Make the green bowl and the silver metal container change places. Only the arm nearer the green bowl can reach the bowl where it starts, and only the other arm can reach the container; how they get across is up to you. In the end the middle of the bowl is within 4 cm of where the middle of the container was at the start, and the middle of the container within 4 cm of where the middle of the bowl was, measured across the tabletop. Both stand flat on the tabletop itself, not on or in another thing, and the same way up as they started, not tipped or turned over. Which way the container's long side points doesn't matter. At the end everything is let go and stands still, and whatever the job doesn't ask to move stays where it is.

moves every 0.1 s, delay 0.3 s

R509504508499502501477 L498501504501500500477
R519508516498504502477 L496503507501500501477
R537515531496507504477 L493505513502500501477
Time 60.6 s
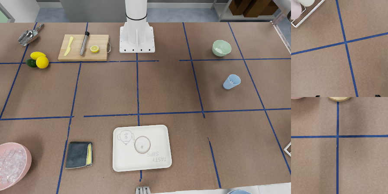C566 R288647334512599496401511495088 L705642349503600493401504517088

R551521544494509505490 L491507518502501502490
R563525555493511506489 L488509523503501502490
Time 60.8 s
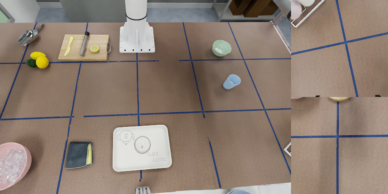C566 R289648335511599495401511496088 L705642349503600493401504516088

R571527562492512506500 L485511528504501503500
R575528566492513507500 L483513533505501503500
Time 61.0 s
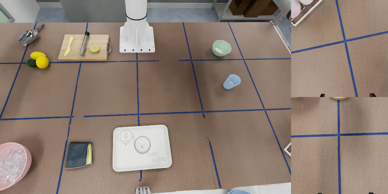C566 R294650339509599493400509499064 L704643351502600494401503516064

R577528569492513507500 L481514537505502503500
R576527571492513506500 L480515539506502503500
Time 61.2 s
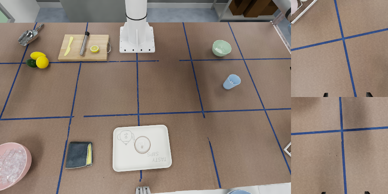C566 R299653344507599491400507502065 L703644353501600495401502517065

R576526573492512506500 L479516541506502504500
R574525576493512505500 L478516542506502504500
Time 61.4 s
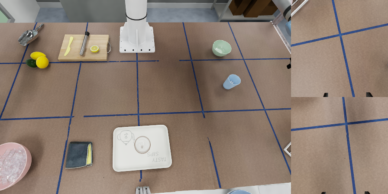C566 R308657351503599488400504507065 L701645357500600497401501517065

R572525577493511505500 L478516542506501504500
R568523579493510505500 L478516542506501504500
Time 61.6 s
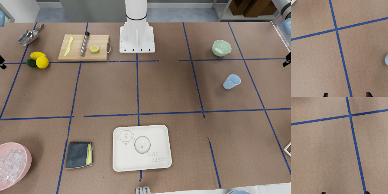C566 R319662362498599484401500514065 L698648363499600500402499518065

R565522579493509504500 L478516542506501504500
R561520580493508504500 L478516542506501503500
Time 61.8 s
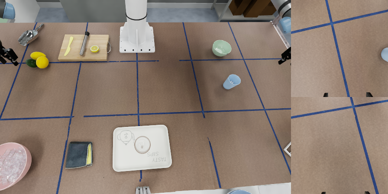C566 R326664369495598482402498518065 L697649366497600502402497519065

R558519580493507503500 L478516542506502503500
R555517582493506502500 L478516542506502503500
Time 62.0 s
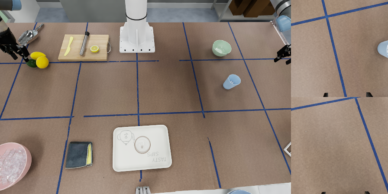C566 R336669381490597479403495523065 L693652373495600505402494519065

R552517585493504502500 L478516542506502504500
R547515589493503501500 L478516542506502504500
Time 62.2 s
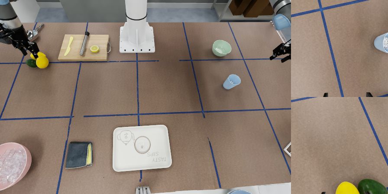C566 R343671391487596477404494527065 L691654378494600508402493519065

R542514592492502501500 L478516542506501504500
R532512597492501501500 L478516542506501504500
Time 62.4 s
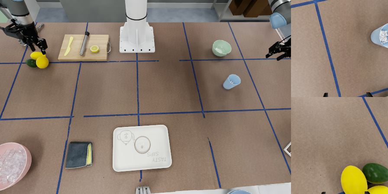C566 R348673399485596475405493529065 L689655382493599510402491520065

R523510601492500500500 L478516542506501504500
R508508604491499500500 L478516542506502503500
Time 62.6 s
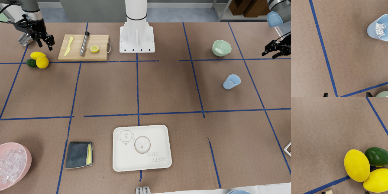C566 R354675409483595473405492531065 L686657387492599512403489520065

R496506605491499499500 L478516542506502503500
R480503603491498499500 L479515542506502503500
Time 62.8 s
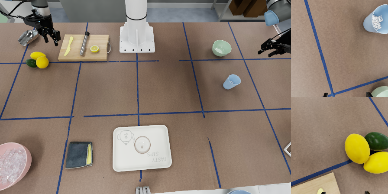C566 R358677421482594470406492533065 L684659392490598515403487520065

R467500600491498499500 L479515542506502504500
R453497594492497498500 L480515541506501504500
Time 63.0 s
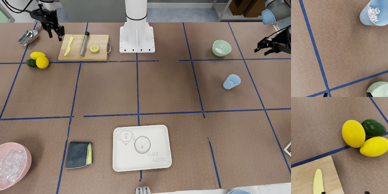C566 R359679433481592467406492533065 L681661397489598517403485520065

R442494588492497498500 L480514539506501503500
R432492581492496498500 L481513536505501503500
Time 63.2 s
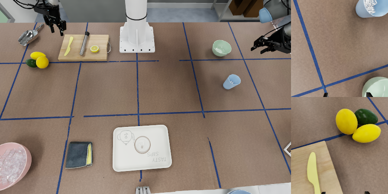C566 R357680446481591463406494533065 L679663402488597520404484521065

R425491575493496498500 L482512534505501503500
R419490568493496498500 L484511530504501503500
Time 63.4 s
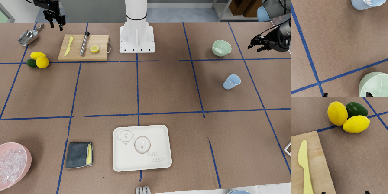C566 R350680461482590459405495532065 L676666408486596523404481521065

R415490562494496498500 L486510527504501502500
R418491553494497499500 L489509524504501502500
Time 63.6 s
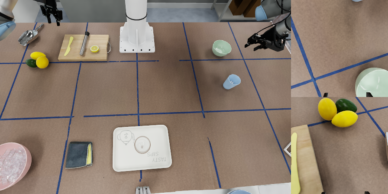C566 R344679468483589457405496531065 L674667411485596525404480521065

R423492546495498499500 L490508521503501501500
R436494536496499499500 L492506518
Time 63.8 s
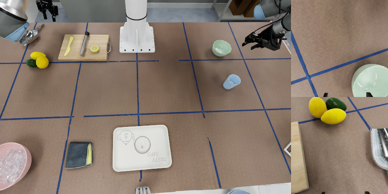C566 R335678477484587454404498529065 L672668415484595526405478521065

R448495528497499500500 L493505515502500501500
R465497518 L495504510
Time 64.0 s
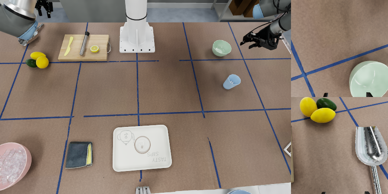C566 R322677485485586451404499527065 L670670419484594528405477521065

R478498511 L497502506
R488499506 L498501504
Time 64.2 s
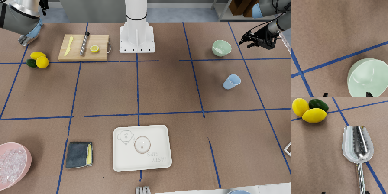C566 R316677488486586450404500527065 L670670420484594529405477521065

R494499503 L499501502
R497500502
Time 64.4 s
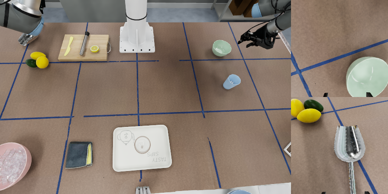C566 R311676491486585449404500527065 L669671422483594530405476521065

hold
hold
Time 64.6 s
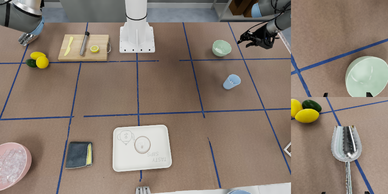C566 R310676492486585449404500527065 L669671422483594530405476521065

hold
hold
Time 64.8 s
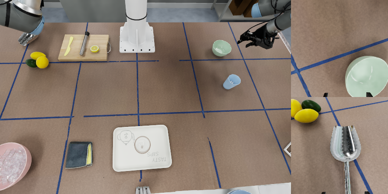C566 R309676492486585449404500527065 L669671422483594530405476521065

hold
R497509493 L498508504
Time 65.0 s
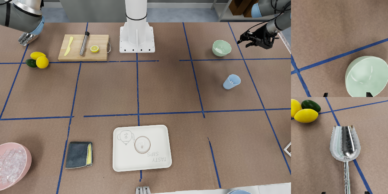C566 R309676492486585449404500527065 L669671422483594530405476521065

R494519487500498500500 L496516508
R489536477500497500500 L493531514
R486549468500496500500 L490544519
R486552467500496500500 L490548520
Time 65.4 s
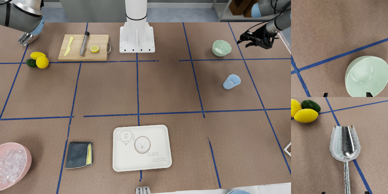C566 R308677492486585449404500527065 L668672423483594530405476521065

R488552467500497500500 L489549519
R491544472 L490543516
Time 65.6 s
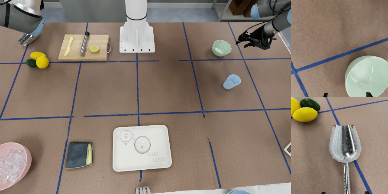C566 R307680490486585449403500526065 L668675424483594530405476521065

R493536477 L491536513
R495527482 L493528509
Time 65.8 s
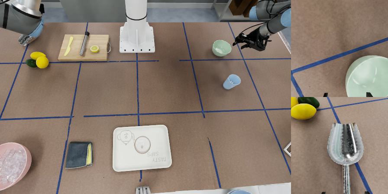C566 R305688485487585449403500524065 L666682427483594530405476521065

R497521486 L494522506
R498516490 L496516504
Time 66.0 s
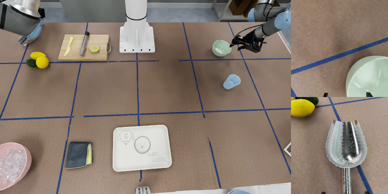C566 R304693482488585449403500523065 L665687429483594530405476521065

R499512492 L497512503
R499508495 L497508501
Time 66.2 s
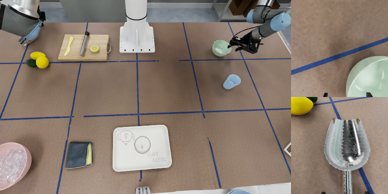C566 R304696480488585449403500523065 L665690430483594530405476521065

R499505496 L498505500
R500503498 L498503499
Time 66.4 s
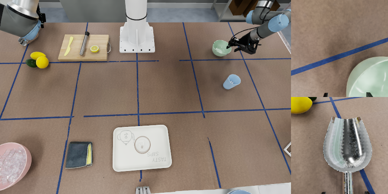C566 R303698479488585449403500523065 L664692431483594530405476521065

R500502498 L499502499
L499501498
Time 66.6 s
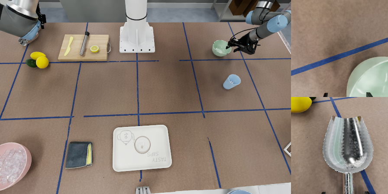C566 R303699478488585449403500523065 L664693432483594530405476521065

hold
hold
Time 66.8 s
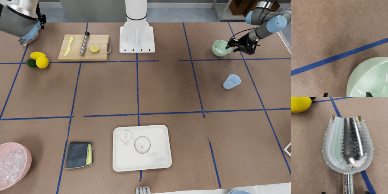C566 R303699478488585449403500523065 L664693432483594530405476521065

hold
hold
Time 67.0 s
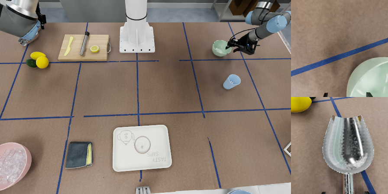C566 R303699478488585448403500523065 L664694431483594530405476521065

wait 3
R500499501500500500460 L500500501500500500460
R500499501500500500460 L500500501500500500460
R500499500500500500460 L500499501500500500460
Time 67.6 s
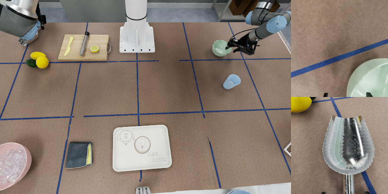C566 R303699477488585448403500523065 L664694431483594530405476521065

hold
R500499501500500500460 L500499501500500500460
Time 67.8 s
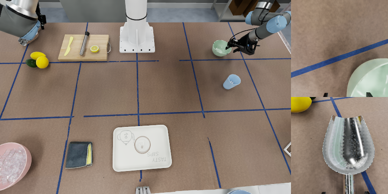C566 R303699477488585448403500523065 L664694431483594530405476521065

R500499501500500500462 L500499501500500500465
R500499501500500500475 L500499501500500500476
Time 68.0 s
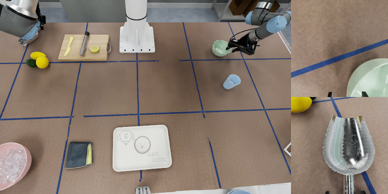C566 R303699477488585448403500522038 L664693431483594530405476521036

R500499501500500500475 L500500500500500500475
R500499500500500500481 L500500500500500500486
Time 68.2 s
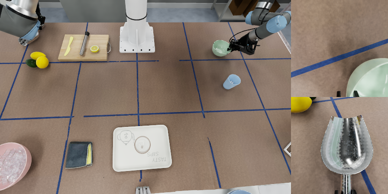C566 R303699477488585448403500523025 L664693431483594530405476521025

R500499500500500500481 L500500500500500500495
R500492502500500500481 L501492498500500500495
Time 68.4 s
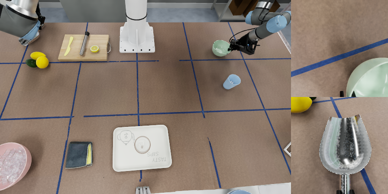C566 R303699478488585448403500522019 L664693431483594530405476521006

R501484504 L501484497500500500495
R502469507 L503468495
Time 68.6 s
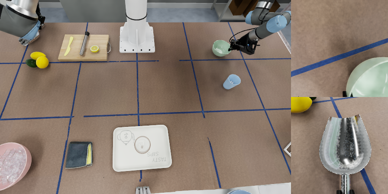C566 R303699478488585448403500523019 L664693431483594530405476521006

R502456510 L504455494
R503453511 L504451493
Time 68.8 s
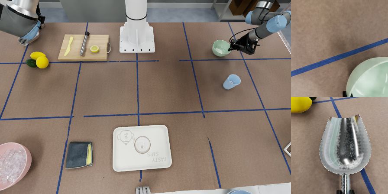C566 R303698478488585448403500523019 L664693431483594530405476521006

R503453510 L504451494
R502466507 L502464496
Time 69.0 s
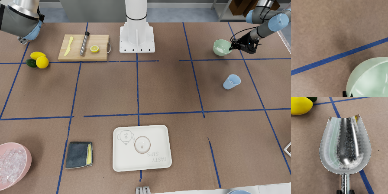C566 R304694479488585448403500523019 L664688430483594530405476521006

R501477505 L501476497
R501488503 L501487499
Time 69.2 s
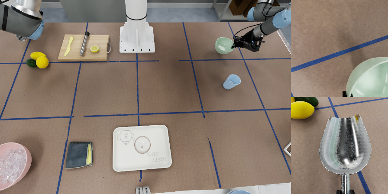C566 R304689480488585448403500523019 L665684430483594530405476521006

R500494501 L500493499
R500497501 L500497500
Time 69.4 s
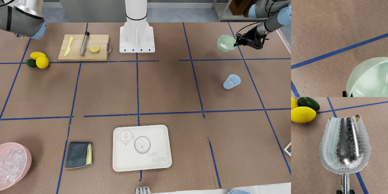C566 R304684481488585448403500522019 L665678429483594530405476521006

hold
hold
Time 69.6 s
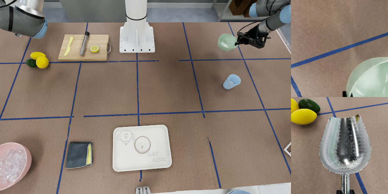C566 R304683482488585448403500522019 L665677429483594530405476521006

hold
hold
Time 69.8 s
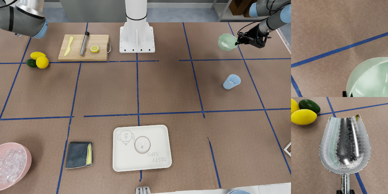C566 R304682482488585448403500522019 L665676429483594530405476521006

hold
R513498504 L493497498
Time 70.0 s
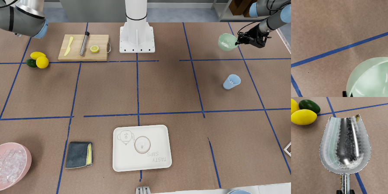C566 R304682482488585448403500523019 L665676429483594530405476521006

R525495508 L486493496500499500495
R548489516 L471487493500498500495
R567484523 L459482490500496500495
R584480524500499500490 L446479487500495500495
R595477523 L436477484500494500495
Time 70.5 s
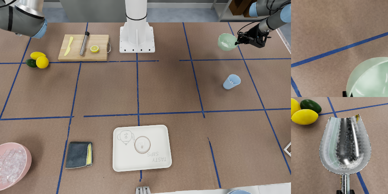C566 R307682483488585448403500523019 L664675429483594530405476521006

R602477510500497499490 L429478483500494500495
R605478496500496499490 L425480482500493500495
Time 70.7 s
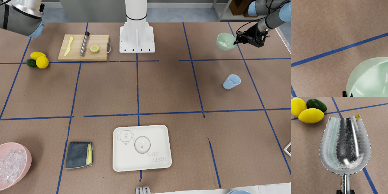C566 R314680485488585448403500523019 L659673428482594530405476519006

R601481473500495499490 L423483482500493500495
R595485454500494500490 L421486481500493500495
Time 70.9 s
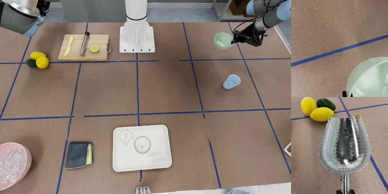C566 R325677489488585448402500522019 L652671426482594529404476517006

R583489434500492500490 L420490481500493500495
R573493420500492500490 L419493481500493500495
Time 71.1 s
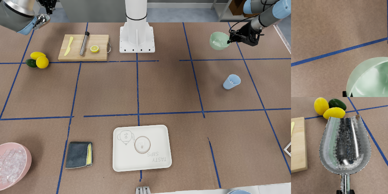C566 R340674489489585448402500520019 L641668423481594529404476513006

R564495410500491500490 L419496481500493500495
R559497405500490500490 L419497482500493500495
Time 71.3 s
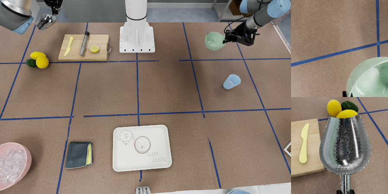C566 R352672483491585448402500518019 L632666421480594528403476511006

R557497402500489500490 L419498482500493501495
R556498401499489500490 L419499482500493501495
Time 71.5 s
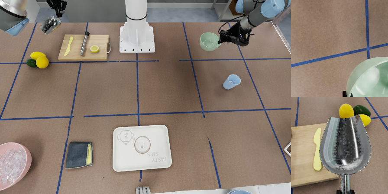C566 R358672476492585448401500515019 L624666419479594528403476508006

R556497403499488500490 L419499481500493501495
R556497404499488499490 L419500481500493500495
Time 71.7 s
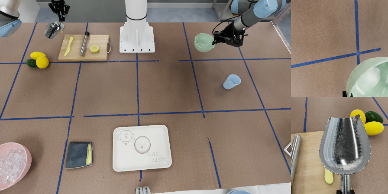C566 R367672462495585448401500510019 L612665416478594527403476505006

R554497409499488499490 L418500481500493500495
R553496414499488499490 L418499482500493500495
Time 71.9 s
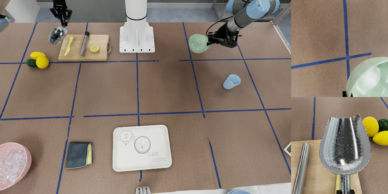C566 R374672450497585448400500506019 L603665414477594527403476502006

R552496418499487499490 L418499482500493500495
R551497421499487499490 L418499482500492500495
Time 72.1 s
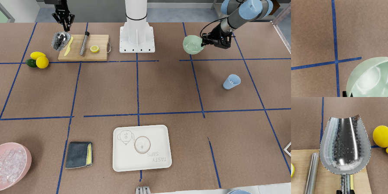C566 R379672442499585448400500502019 L596665412476594526403476500006

R553497422499486499490 L419499482500492500495
R556497422499485499490 L419500481500492500495
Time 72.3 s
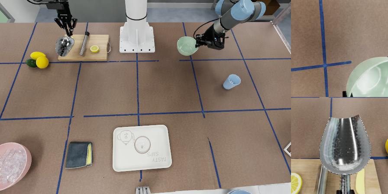C566 R386672432501586448400500497019 L586665410476594525403476497006

R562497419499483499490 L419500481500493500495
R567497417499481499490 L419500481500493500495
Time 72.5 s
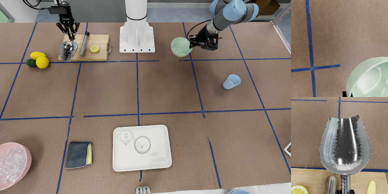C566 R393672420505586448400500491019 L574665407475594524403476493006

R573497416499479499490 L419500482500493500495
R577497416498477499490 L419501482500493500495
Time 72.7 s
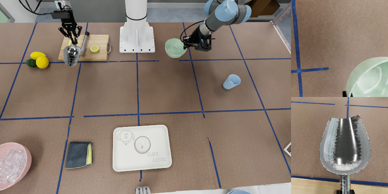C566 R398672414507586449401500486019 L566665406474594524403476491006

R582497418498476499490 L419501482500493500495
R585497420498474499490 L419502482500492500495
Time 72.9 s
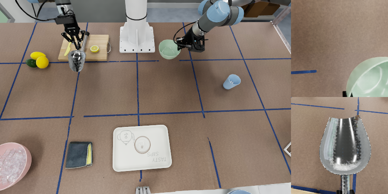C566 R408672402512586450403500477019 L554665403473594523404476487006

R587497422499474499490 L419503482500492500495
R587497424499473500490 L419504482500492500495
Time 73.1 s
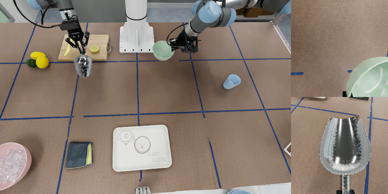C566 R417672392517585451405500468019 L545665400472594522404475484006

R588497425499473500490 L419507482500493500495
R588497426499472500490 L420510482500493500495
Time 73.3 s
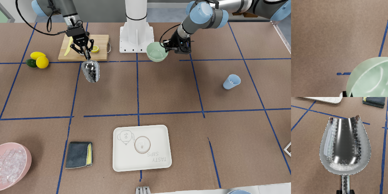C566 R427672383522585453409500458019 L535665398472594521405475481006

R588499427499472500490 L423520483500493500495
R588501427499471500490 L427529485500494500495
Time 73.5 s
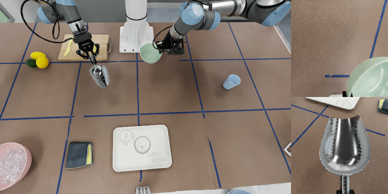C566 R438672374527585455414500448019 L526666396471594520406475478006

R587506428500470500490 L438540489500495500495
R586511428500468500490 L449548493500496500495
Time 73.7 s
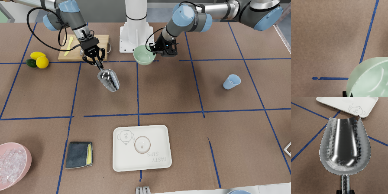C566 R448672366532585459421500439019 L516667394471594520406476476006

R579527434500470500490 L463549497
R573542440500473499490 L474547500
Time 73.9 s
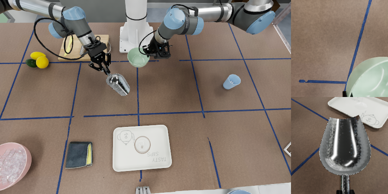C566 R456672360536585462427500432019 L510670392470594519407476474006

R557552454499480499490 L483540501
R543558465499486499490 L488535502
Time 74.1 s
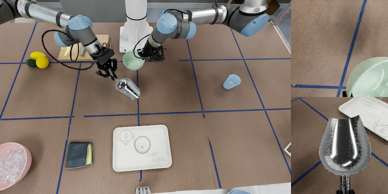C566 R470674349542585468439500421019 L502677391470594518407476472006

R529552477499492500490 L492528502
R519546485500495500490 L494522502
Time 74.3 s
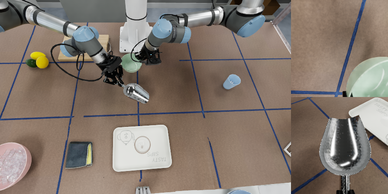C566 R478680342545585473448501415019 L500683391470594518407476471006

R512536490 L495517502
R508528495 L496513502
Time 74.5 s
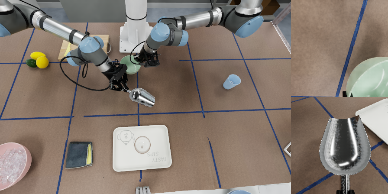C566 R483687339547585475452501412019 L499687391470594518407476471006

R505521497 L497510501
R504516498 L497508501
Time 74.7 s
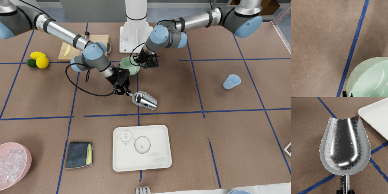C566 R485692337547585476454500411019 L498689391470594518407476471006

R502510499 L497506501
R501507499 L497504501
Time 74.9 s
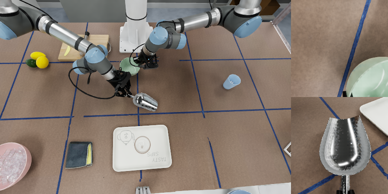C566 R486695336547585476454501411019 L498691392470594518407476471006

R501504500 L498502501
R500502500 L498501500
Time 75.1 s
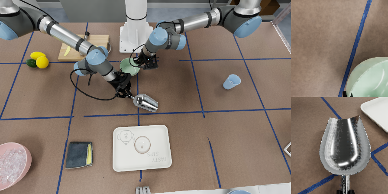C566 R486697336547585476454501411019 L498692392470594518407476471006

hold
hold
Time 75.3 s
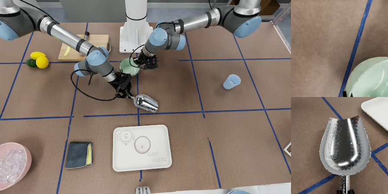C566 R486697336547585477455501411019 L498692392470594518407476471006

hold
hold
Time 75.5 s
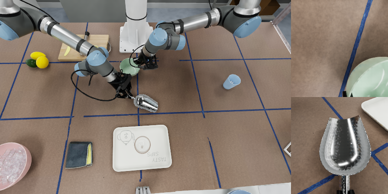C566 R486698336547585477455501411019 L498692392470594518407476471006

hold
hold
hold
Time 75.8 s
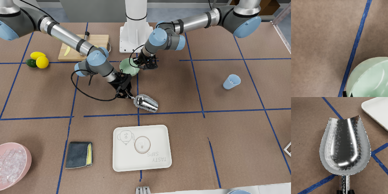C566 R486698336547585477455501411019 L497692392470594518407476471006

R500500500500500500540 L500500500500500500540
R500500500500500500540 L500500500500500500540
R500500500500500500540 L500499500500500500540
R500500500500500500540 L500499500500500500540
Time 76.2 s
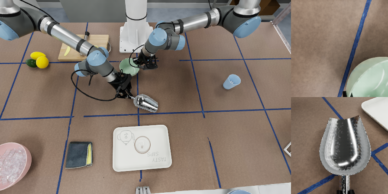C566 R486698336547585476455501411019 L497692392470594518407476471006

R497489501500500500540 L502488499500500500540
R495477502500500500525 L504478499500500500532
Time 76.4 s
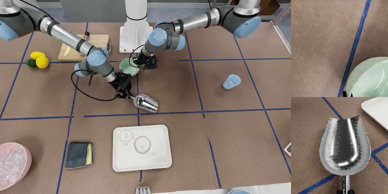C566 R486698336547585476455501411025 L497692392470594518407476471017

R489455506500500500510 L507457496500500500520
R484437508499500500507 L511440493500499500520
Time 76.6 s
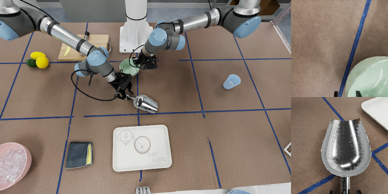C566 R486698336547585476455501411047 L497692392470594518407476471039

R471434522498495502500 L519437477498492497510
R460437536497490503500 L527438462497485494500
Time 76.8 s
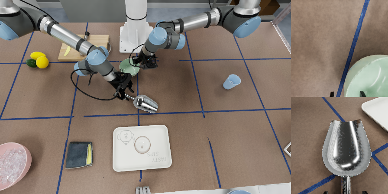C566 R486695337547585477455501411063 L497689392470594518408476471055

R450452553495483504500 L529455446496477491500
R444466566494478505500 L529471434495472488500
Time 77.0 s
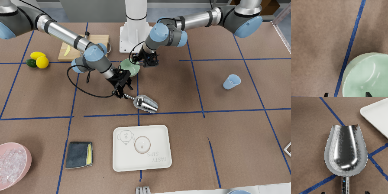C566 R485689338547585476455500411065 L498684391470594518408476471064

R446478577493474505500 L518484426495468486500
R451485586492471506500 L508492422495466485500
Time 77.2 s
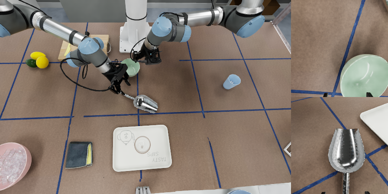C566 R480681341547585477458499409065 L501676387471594515409477466065

R461488592491468505500 L492496419497465484500
R470489596490467505500 L479498418498464484500
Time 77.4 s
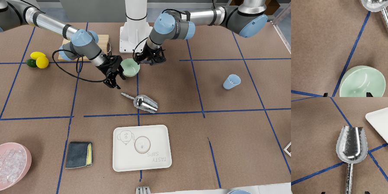C566 R472676351547586480468495405065 L505671378475596509413481454065

R484490598489466504500 L465499420499465485500
R494490598489467503500 L455499423500467486500
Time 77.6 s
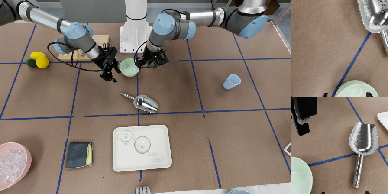C566 R466675362548586483481491402065 L505671368480598504420486442065

R504491589490470502500 L452499432500471487500
R510492580491473502500 L453498441501475489500
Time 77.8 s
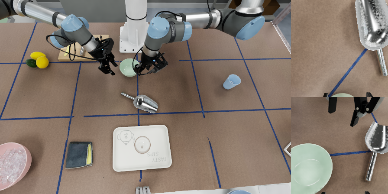C566 R463674373548586486495487401065 L502671358486599501428491431065

R512493564493478501500 L460498453501480491500
R512495551494483501500 L467498463501484493500
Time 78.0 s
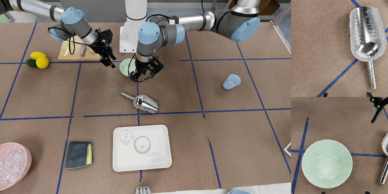C566 R463673382549586488506483402065 L498671352490600500436494424065

R509496534496489500500 L478498475501489495500
R506497521497493500500 L487499484500493497500
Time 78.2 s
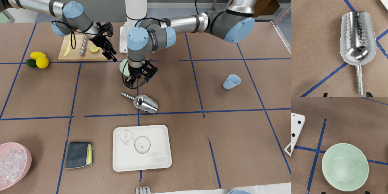C566 R464672392549586490517479404065 L492671344495600499444497417065

R503498511498496500500 L494499491500496498500
R501499505 L498499495
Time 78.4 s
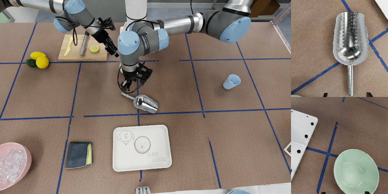C566 R465672399550586492525477406065 L487671340498600500450499413065

R500499502 L500499497
L500499497
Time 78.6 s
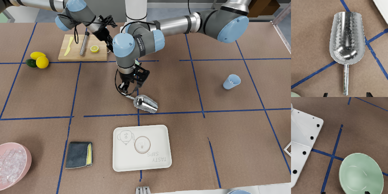C566 R466671402550586493528476407065 L485671338500600500453500412065

L501500498
hold
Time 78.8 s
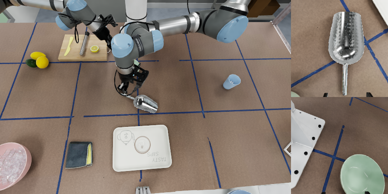C566 R467671403550586493529475408065 L485671337500600500454500411065

hold
hold
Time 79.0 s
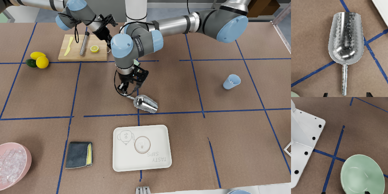C566 R467671403550586493529475408065 L485671337501600500454500411065

hold
hold
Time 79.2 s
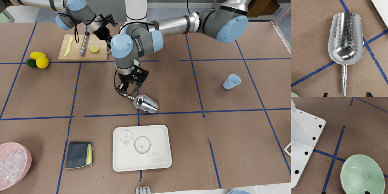C566 R466671403550586493529475408065 L485671337501600500454500411065

R506510500 L500512500
R511521500501500500500 L501525499500501501500
R520537500 L502547499
R527549500 L502565500501502501500
R528551500 L502570500
R527549499 L501569501
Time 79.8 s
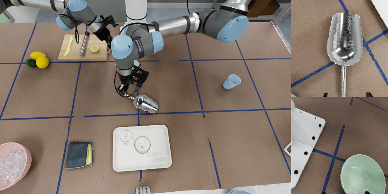C566 R468674403550586493529475408065 L485674336500600499454500411065

R523541499 L501558501
R519534499 L501548502
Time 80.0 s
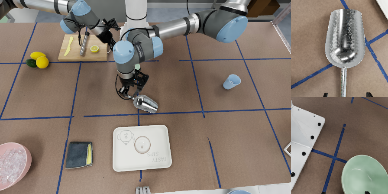C566 R471680403550586493529476408065 L485682336500600500454500411065

R515526499 L500537502
R512520499 L500528502
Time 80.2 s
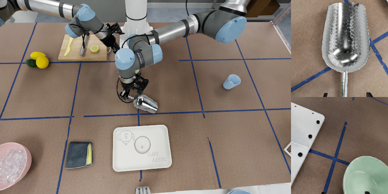C566 R474686403550586493529476408065 L486690335500600500453500412065

R509515499 L499520502
R507511500 L498515502
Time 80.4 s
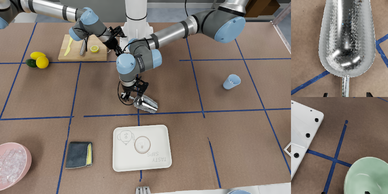C566 R476689402550586493529476408065 L486694335500600500453500412065

R505508500 L497509502
R503505500 L497506503
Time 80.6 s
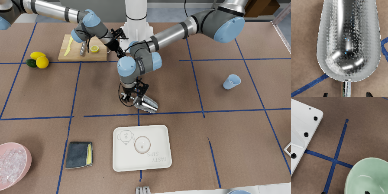C566 R478692402550586493529476408065 L486698335500600500453500412065

R502503500 L497503502
R502502500 L497502502
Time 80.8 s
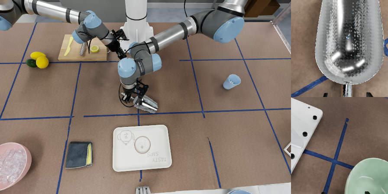C566 R478693402550586493529476408065 L486699335500600500453500412065

R501501501 L498501502
L498501502
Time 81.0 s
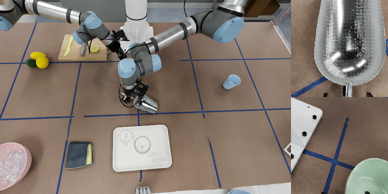C566 R479693402550586493529476408065 L486700335500600500453500412065

L498500502
L498500502
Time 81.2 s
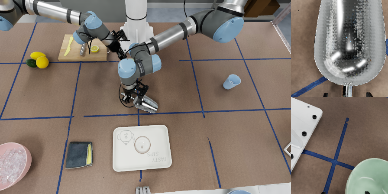C566 R479693402550586493529476408065 L486701335500600500453500412065

hold
hold
hold
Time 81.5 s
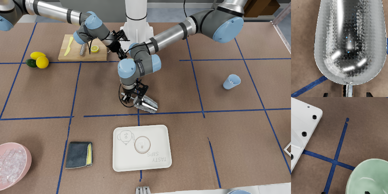C566 R479694402550586493529476408065 L486701336500600500453500412065

hold
hold
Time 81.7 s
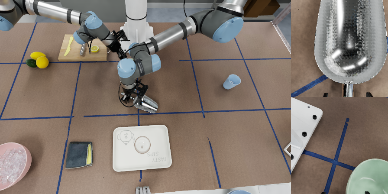C566 R479694402550586493529476408065 L486701336500600500453500412065

R500500499501500501460 L501500499500500500460
R500499499501500501460 L501500499500500500460
R500499499501500501460 L501499499500500500460
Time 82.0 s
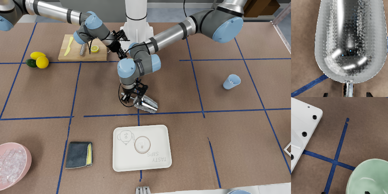C566 R479694402550586493529476408065 L486701336500600500453500412065

hold
R500498499500501500460 L501499500500500500460
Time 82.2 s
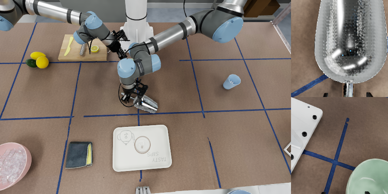C566 R479694402550586493530476408065 L486701336500600500453500412065

R500499500500501500461 L501499500500500500464
R500499500500500499475 L501499499500500500476
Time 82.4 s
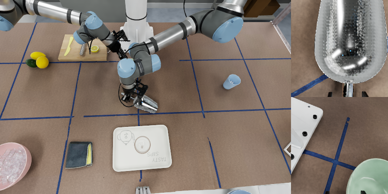C566 R479694402549587494530477407046 L486701336500600500453500412044

R500500500499500499475 L501500499500500500475
R500500500499500500483 L501500500500500500481
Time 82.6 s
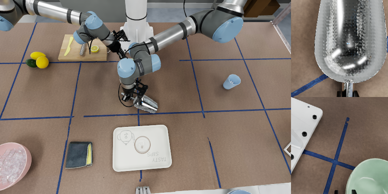C566 R479693402549587494529477407025 L485700336500600500453500412025

R500500500500500500494 L501500500500500500481
R498493501500500500494 L501492500500500500481
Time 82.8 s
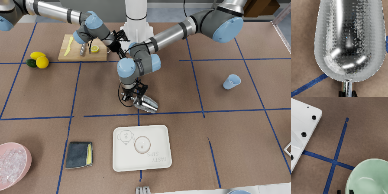C566 R479693402550587494529477407006 L485700336500600500453500412019

R496485502500500500494 L500484500
R492469502 L500468500
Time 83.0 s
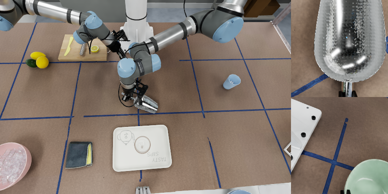C566 R479693402550586493529476407006 L486700336500600500453500412019

R489456503 L500455500
R488452502 L500451500
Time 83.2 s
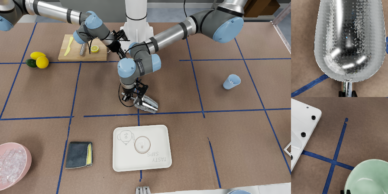C566 R479693402550586493529476407006 L486700336500600500453500412019

R488452501 L500451500
R491465500 L500464501
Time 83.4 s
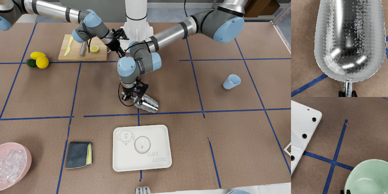C566 R478688402550586493529476407006 L486695336500600500453500412019

R494477500 L500476501
R497487500 L499487501
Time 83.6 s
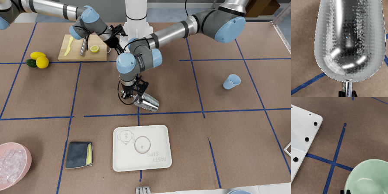C566 R477684403550586493529476407006 L486691336500600500453500412019

R498493500 L499494500
R499496500 L499497500
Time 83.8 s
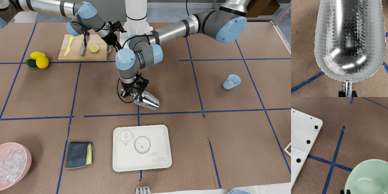C566 R475678403550586493529476407006 L486685336500600500453500412019

R500498499
hold
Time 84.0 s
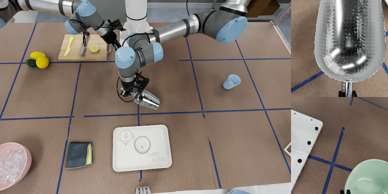C566 R475677403550586493529476407006 L486683336500600500453500412019

hold
hold
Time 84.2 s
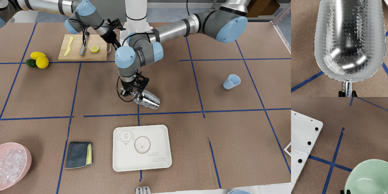C566 R475676403550586493529476407006 L486683336500600500453500412019

hold
hold
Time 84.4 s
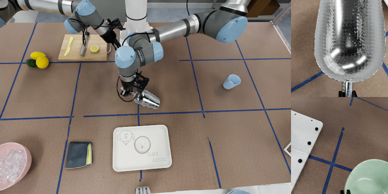C566 R475676403550586493529476407006 L486683336500600500453500412019

hold
hold
hold
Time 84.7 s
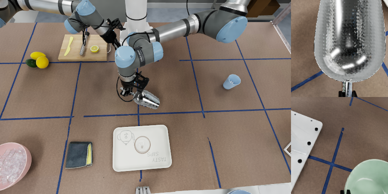C566 R475676403550586493529476407006 L486683336500600500453500412019

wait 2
R490495506500505500494 L510495507
R480490511500511500494 L519489514
R460483521500521500494 L539480527
R443478530500529500494 L555474538
R427477537500536500494 L569472548
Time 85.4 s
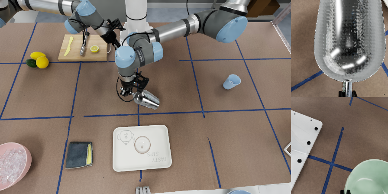C566 R474676403550586493528476407006 L486683336499600500453500412019

R416477541500540500494 L578473554
R408482543500542500494 L584477559
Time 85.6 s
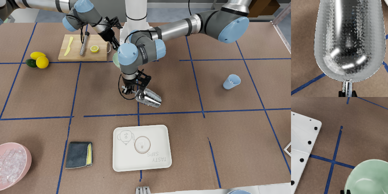C566 R469674406549587488518476405006 L491680340499600500453500412019

R403486544500542499494 L587482562
R402492544499541499494 L589487563
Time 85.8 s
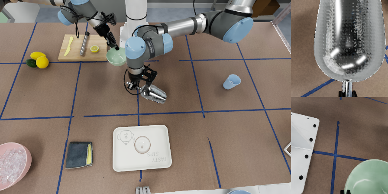C566 R460672411546587480503476403006 L499676345499600500453500412019

R403497543499539499494 L590491564
R408501540499535499494 L590494564
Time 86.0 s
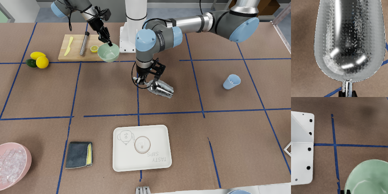C566 R448670417541587473485477404006 L510674352499600500453500412019

R413503538499532499494 L591496564
R419505535499528499494 L591498564
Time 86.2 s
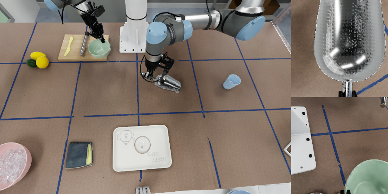C566 R436670422535587466469477408006 L520672360499600500453500412019

R424506533499525499494 L590498564500499499490
R427506531499523499494 L590498564
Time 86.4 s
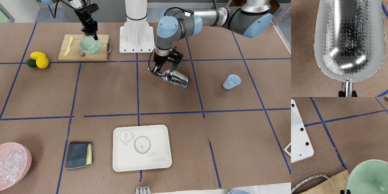C566 R424671427529587461455476414006 L531672367500600500453500412019

R428506530499521499494 L589498564
R428505530499521499494 L589498564
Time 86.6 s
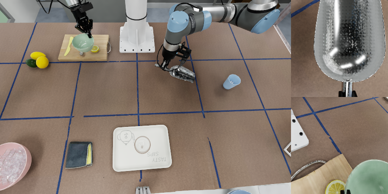C566 R414672432524587457445476420006 L542672375500600500453500412019

R427504530499520499494 L589498563
R423503530499520499494 L589497563
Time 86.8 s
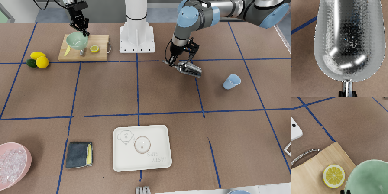C566 R405673436520587455438476425006 L553672383500600500453500412019

R419501531499520499494 L589497563
R412498533499520499494 L589497563
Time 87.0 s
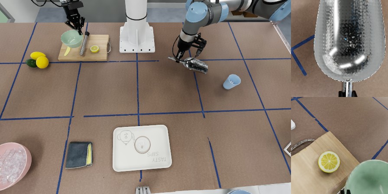C566 R399674439517587454433476430006 L561672388500600500453500412019

R407495535499520499494 L589497563
R403490536499520499494 L589497563
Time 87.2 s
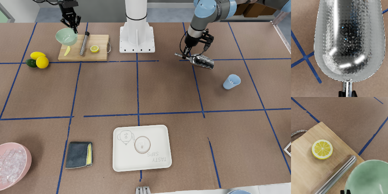C566 R387675444512587452426476437006 L575672398500600500453500411019

R400486536499519499494 L589498563
R399483536498519499494 L589499563
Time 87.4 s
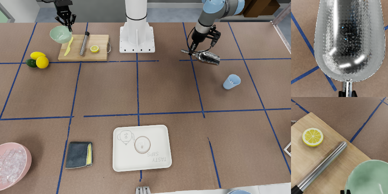C566 R376675449508587452421476444006 L585672405500600500453500411019

R398480536498518499494 L589501562
R398484536498516499494 L589506562
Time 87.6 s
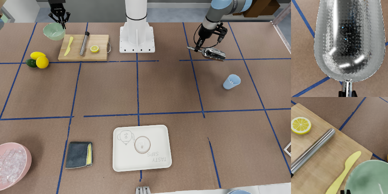C566 R364674454504587451416476451006 L596672413500600500453500411019

R397488537498515499494 L590512561
R404510533499511499494 L580529554
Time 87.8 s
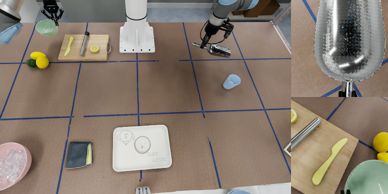C566 R354672458501587451414476456006 L604672419500600500453500411019

R411530529499508499494 L570545546
R432547517500505500494 L551554532
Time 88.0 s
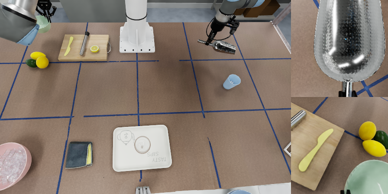C566 R339670463496587450410476464006 L617674429500600500453500411019

R452557507 L535559521
R471554500 L521552512
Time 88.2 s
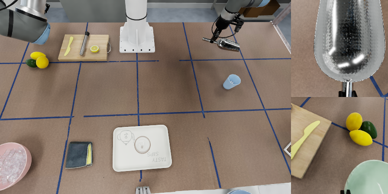C566 R330671467495587450409476467006 L624676434500600500453500411019

R484549495 L510546507
R492538494 L505535504
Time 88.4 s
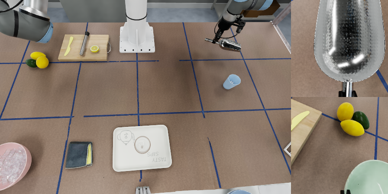C566 R321676469494587450408476470006 L631683438500600500453500411019

R496530494 L502527502
R498521495 L501520501
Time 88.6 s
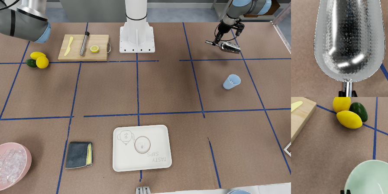C566 R316683470493587450408476470006 L635690440500600500453500411019

R499516496 L500515500
R500510497 L500509500
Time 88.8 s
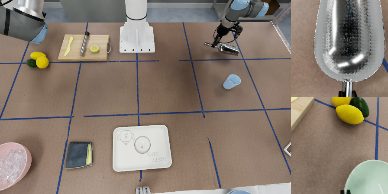C566 R315688469493587451408476470006 L635694440500600500453500411019

R500506498 L500505500
R500503499 L500503500
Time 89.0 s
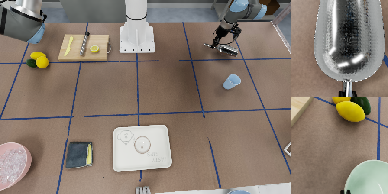C566 R315691468493587451408476470006 L635697440500600500454500411019

hold
hold
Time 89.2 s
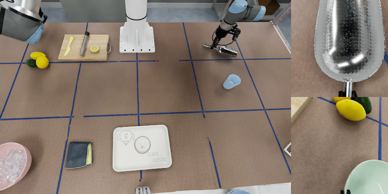C566 R315692468493587451408476470006 L635698440500600500454500411019

hold
hold
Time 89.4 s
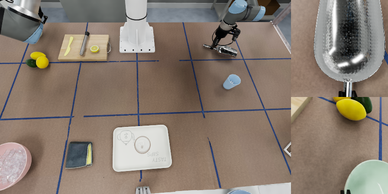C566 R315693468493587451408476470006 L635699440500600500454500411019

hold
R500500500500500500540 L500499500499499500540
R500500500500500500540 L500499500499499500540
R500500500500500500540 L500499500499499500540
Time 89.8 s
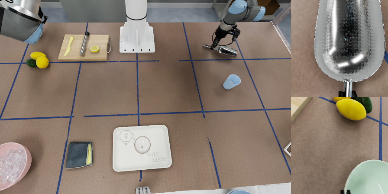C566 R315693468493587451408476470006 L635699440500600500453500411019

R500499500500500500540 L500499500500500500540
R501490502500500500540 L500490500500500500540
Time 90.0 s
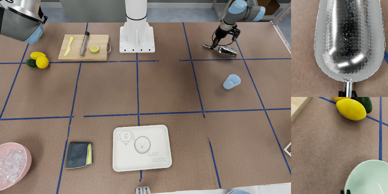C566 R315693468493587451408476470006 L635699440500600500454500411019

R501481504500500500540 L500482500500500500540
R502466510500500500540 L500468500500500500530
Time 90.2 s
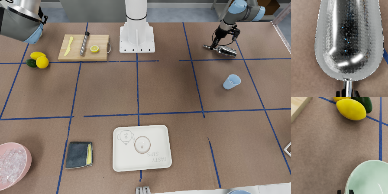C566 R315693468493587451408476470023 L635699440500600500454500411035

R502454515500500500540 L500456500500500500530
R503451521500500500534 L500451500500500500523
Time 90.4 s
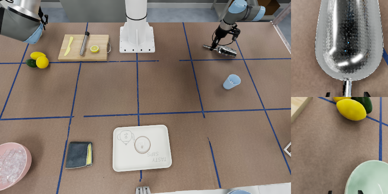C566 R315692468493587450408476470045 L635698440500600500454500411058

R503451525500500500522 L500450500500500500509
R503460526500500500507 L500457500
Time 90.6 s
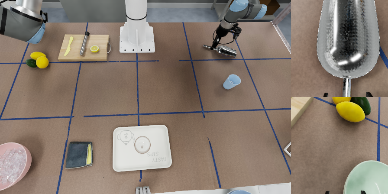C566 R315687469493587450408476470066 L635694440500600499454500411079

R503468524 L500464500
R503479518 L500475500
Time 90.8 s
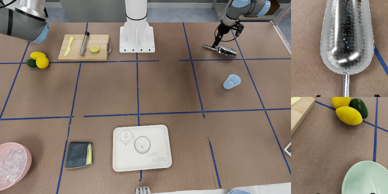C566 R315683471493587450408476470083 L635689440500600499454500411087

R502487512 L500485500
R501493507 L500492500
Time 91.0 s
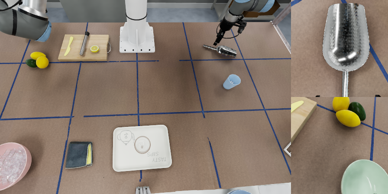C566 R316677475493587450408476470087 L635682440500600499454500411088

R500496503 L500496500
R500498502
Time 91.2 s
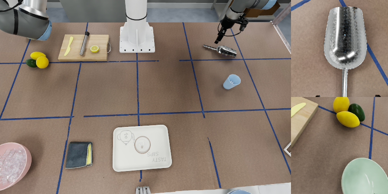C566 R316675477493587450408476470087 L635680440500600499454500411088

hold
hold
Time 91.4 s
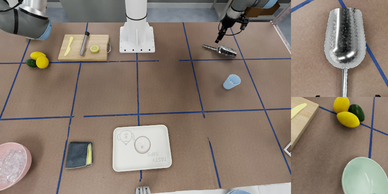C566 R316674478493587450408476470087 L635678440500600499454500411088

hold
hold
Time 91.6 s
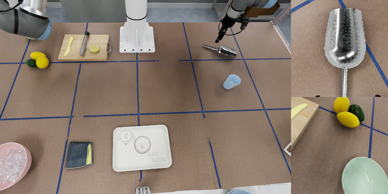C566 R316673478493587450408476470087 L635678440500600499454500411088

hold
hold
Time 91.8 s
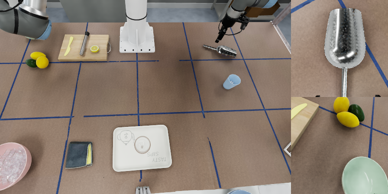C566 R316673478493587450408476470087 L635678440500600499454500411088

hold
hold
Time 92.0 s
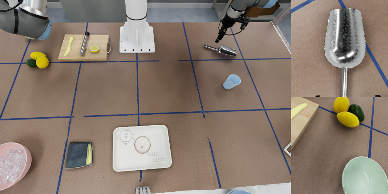C566 R316673478493587450408476470087 L635678440500600499454500411088

hold
hold
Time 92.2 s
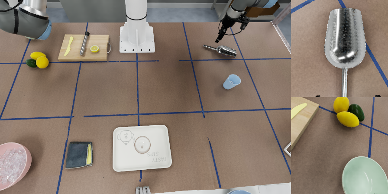C566 R316673478493587450408476470087 L635678441500600499454500411088

hold
hold
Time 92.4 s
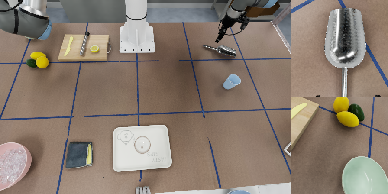C566 R316673478493587450408476470087 L635678440500600499454500411088

hold
hold
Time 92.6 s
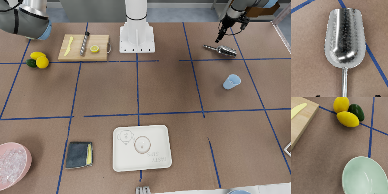C566 R316673478493587450408476470087 L635678440500600499454500411088

hold
hold
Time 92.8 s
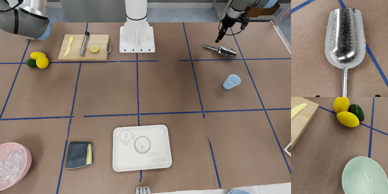C566 R316673478493587450408476470087 L635678440500600499454500411088

done
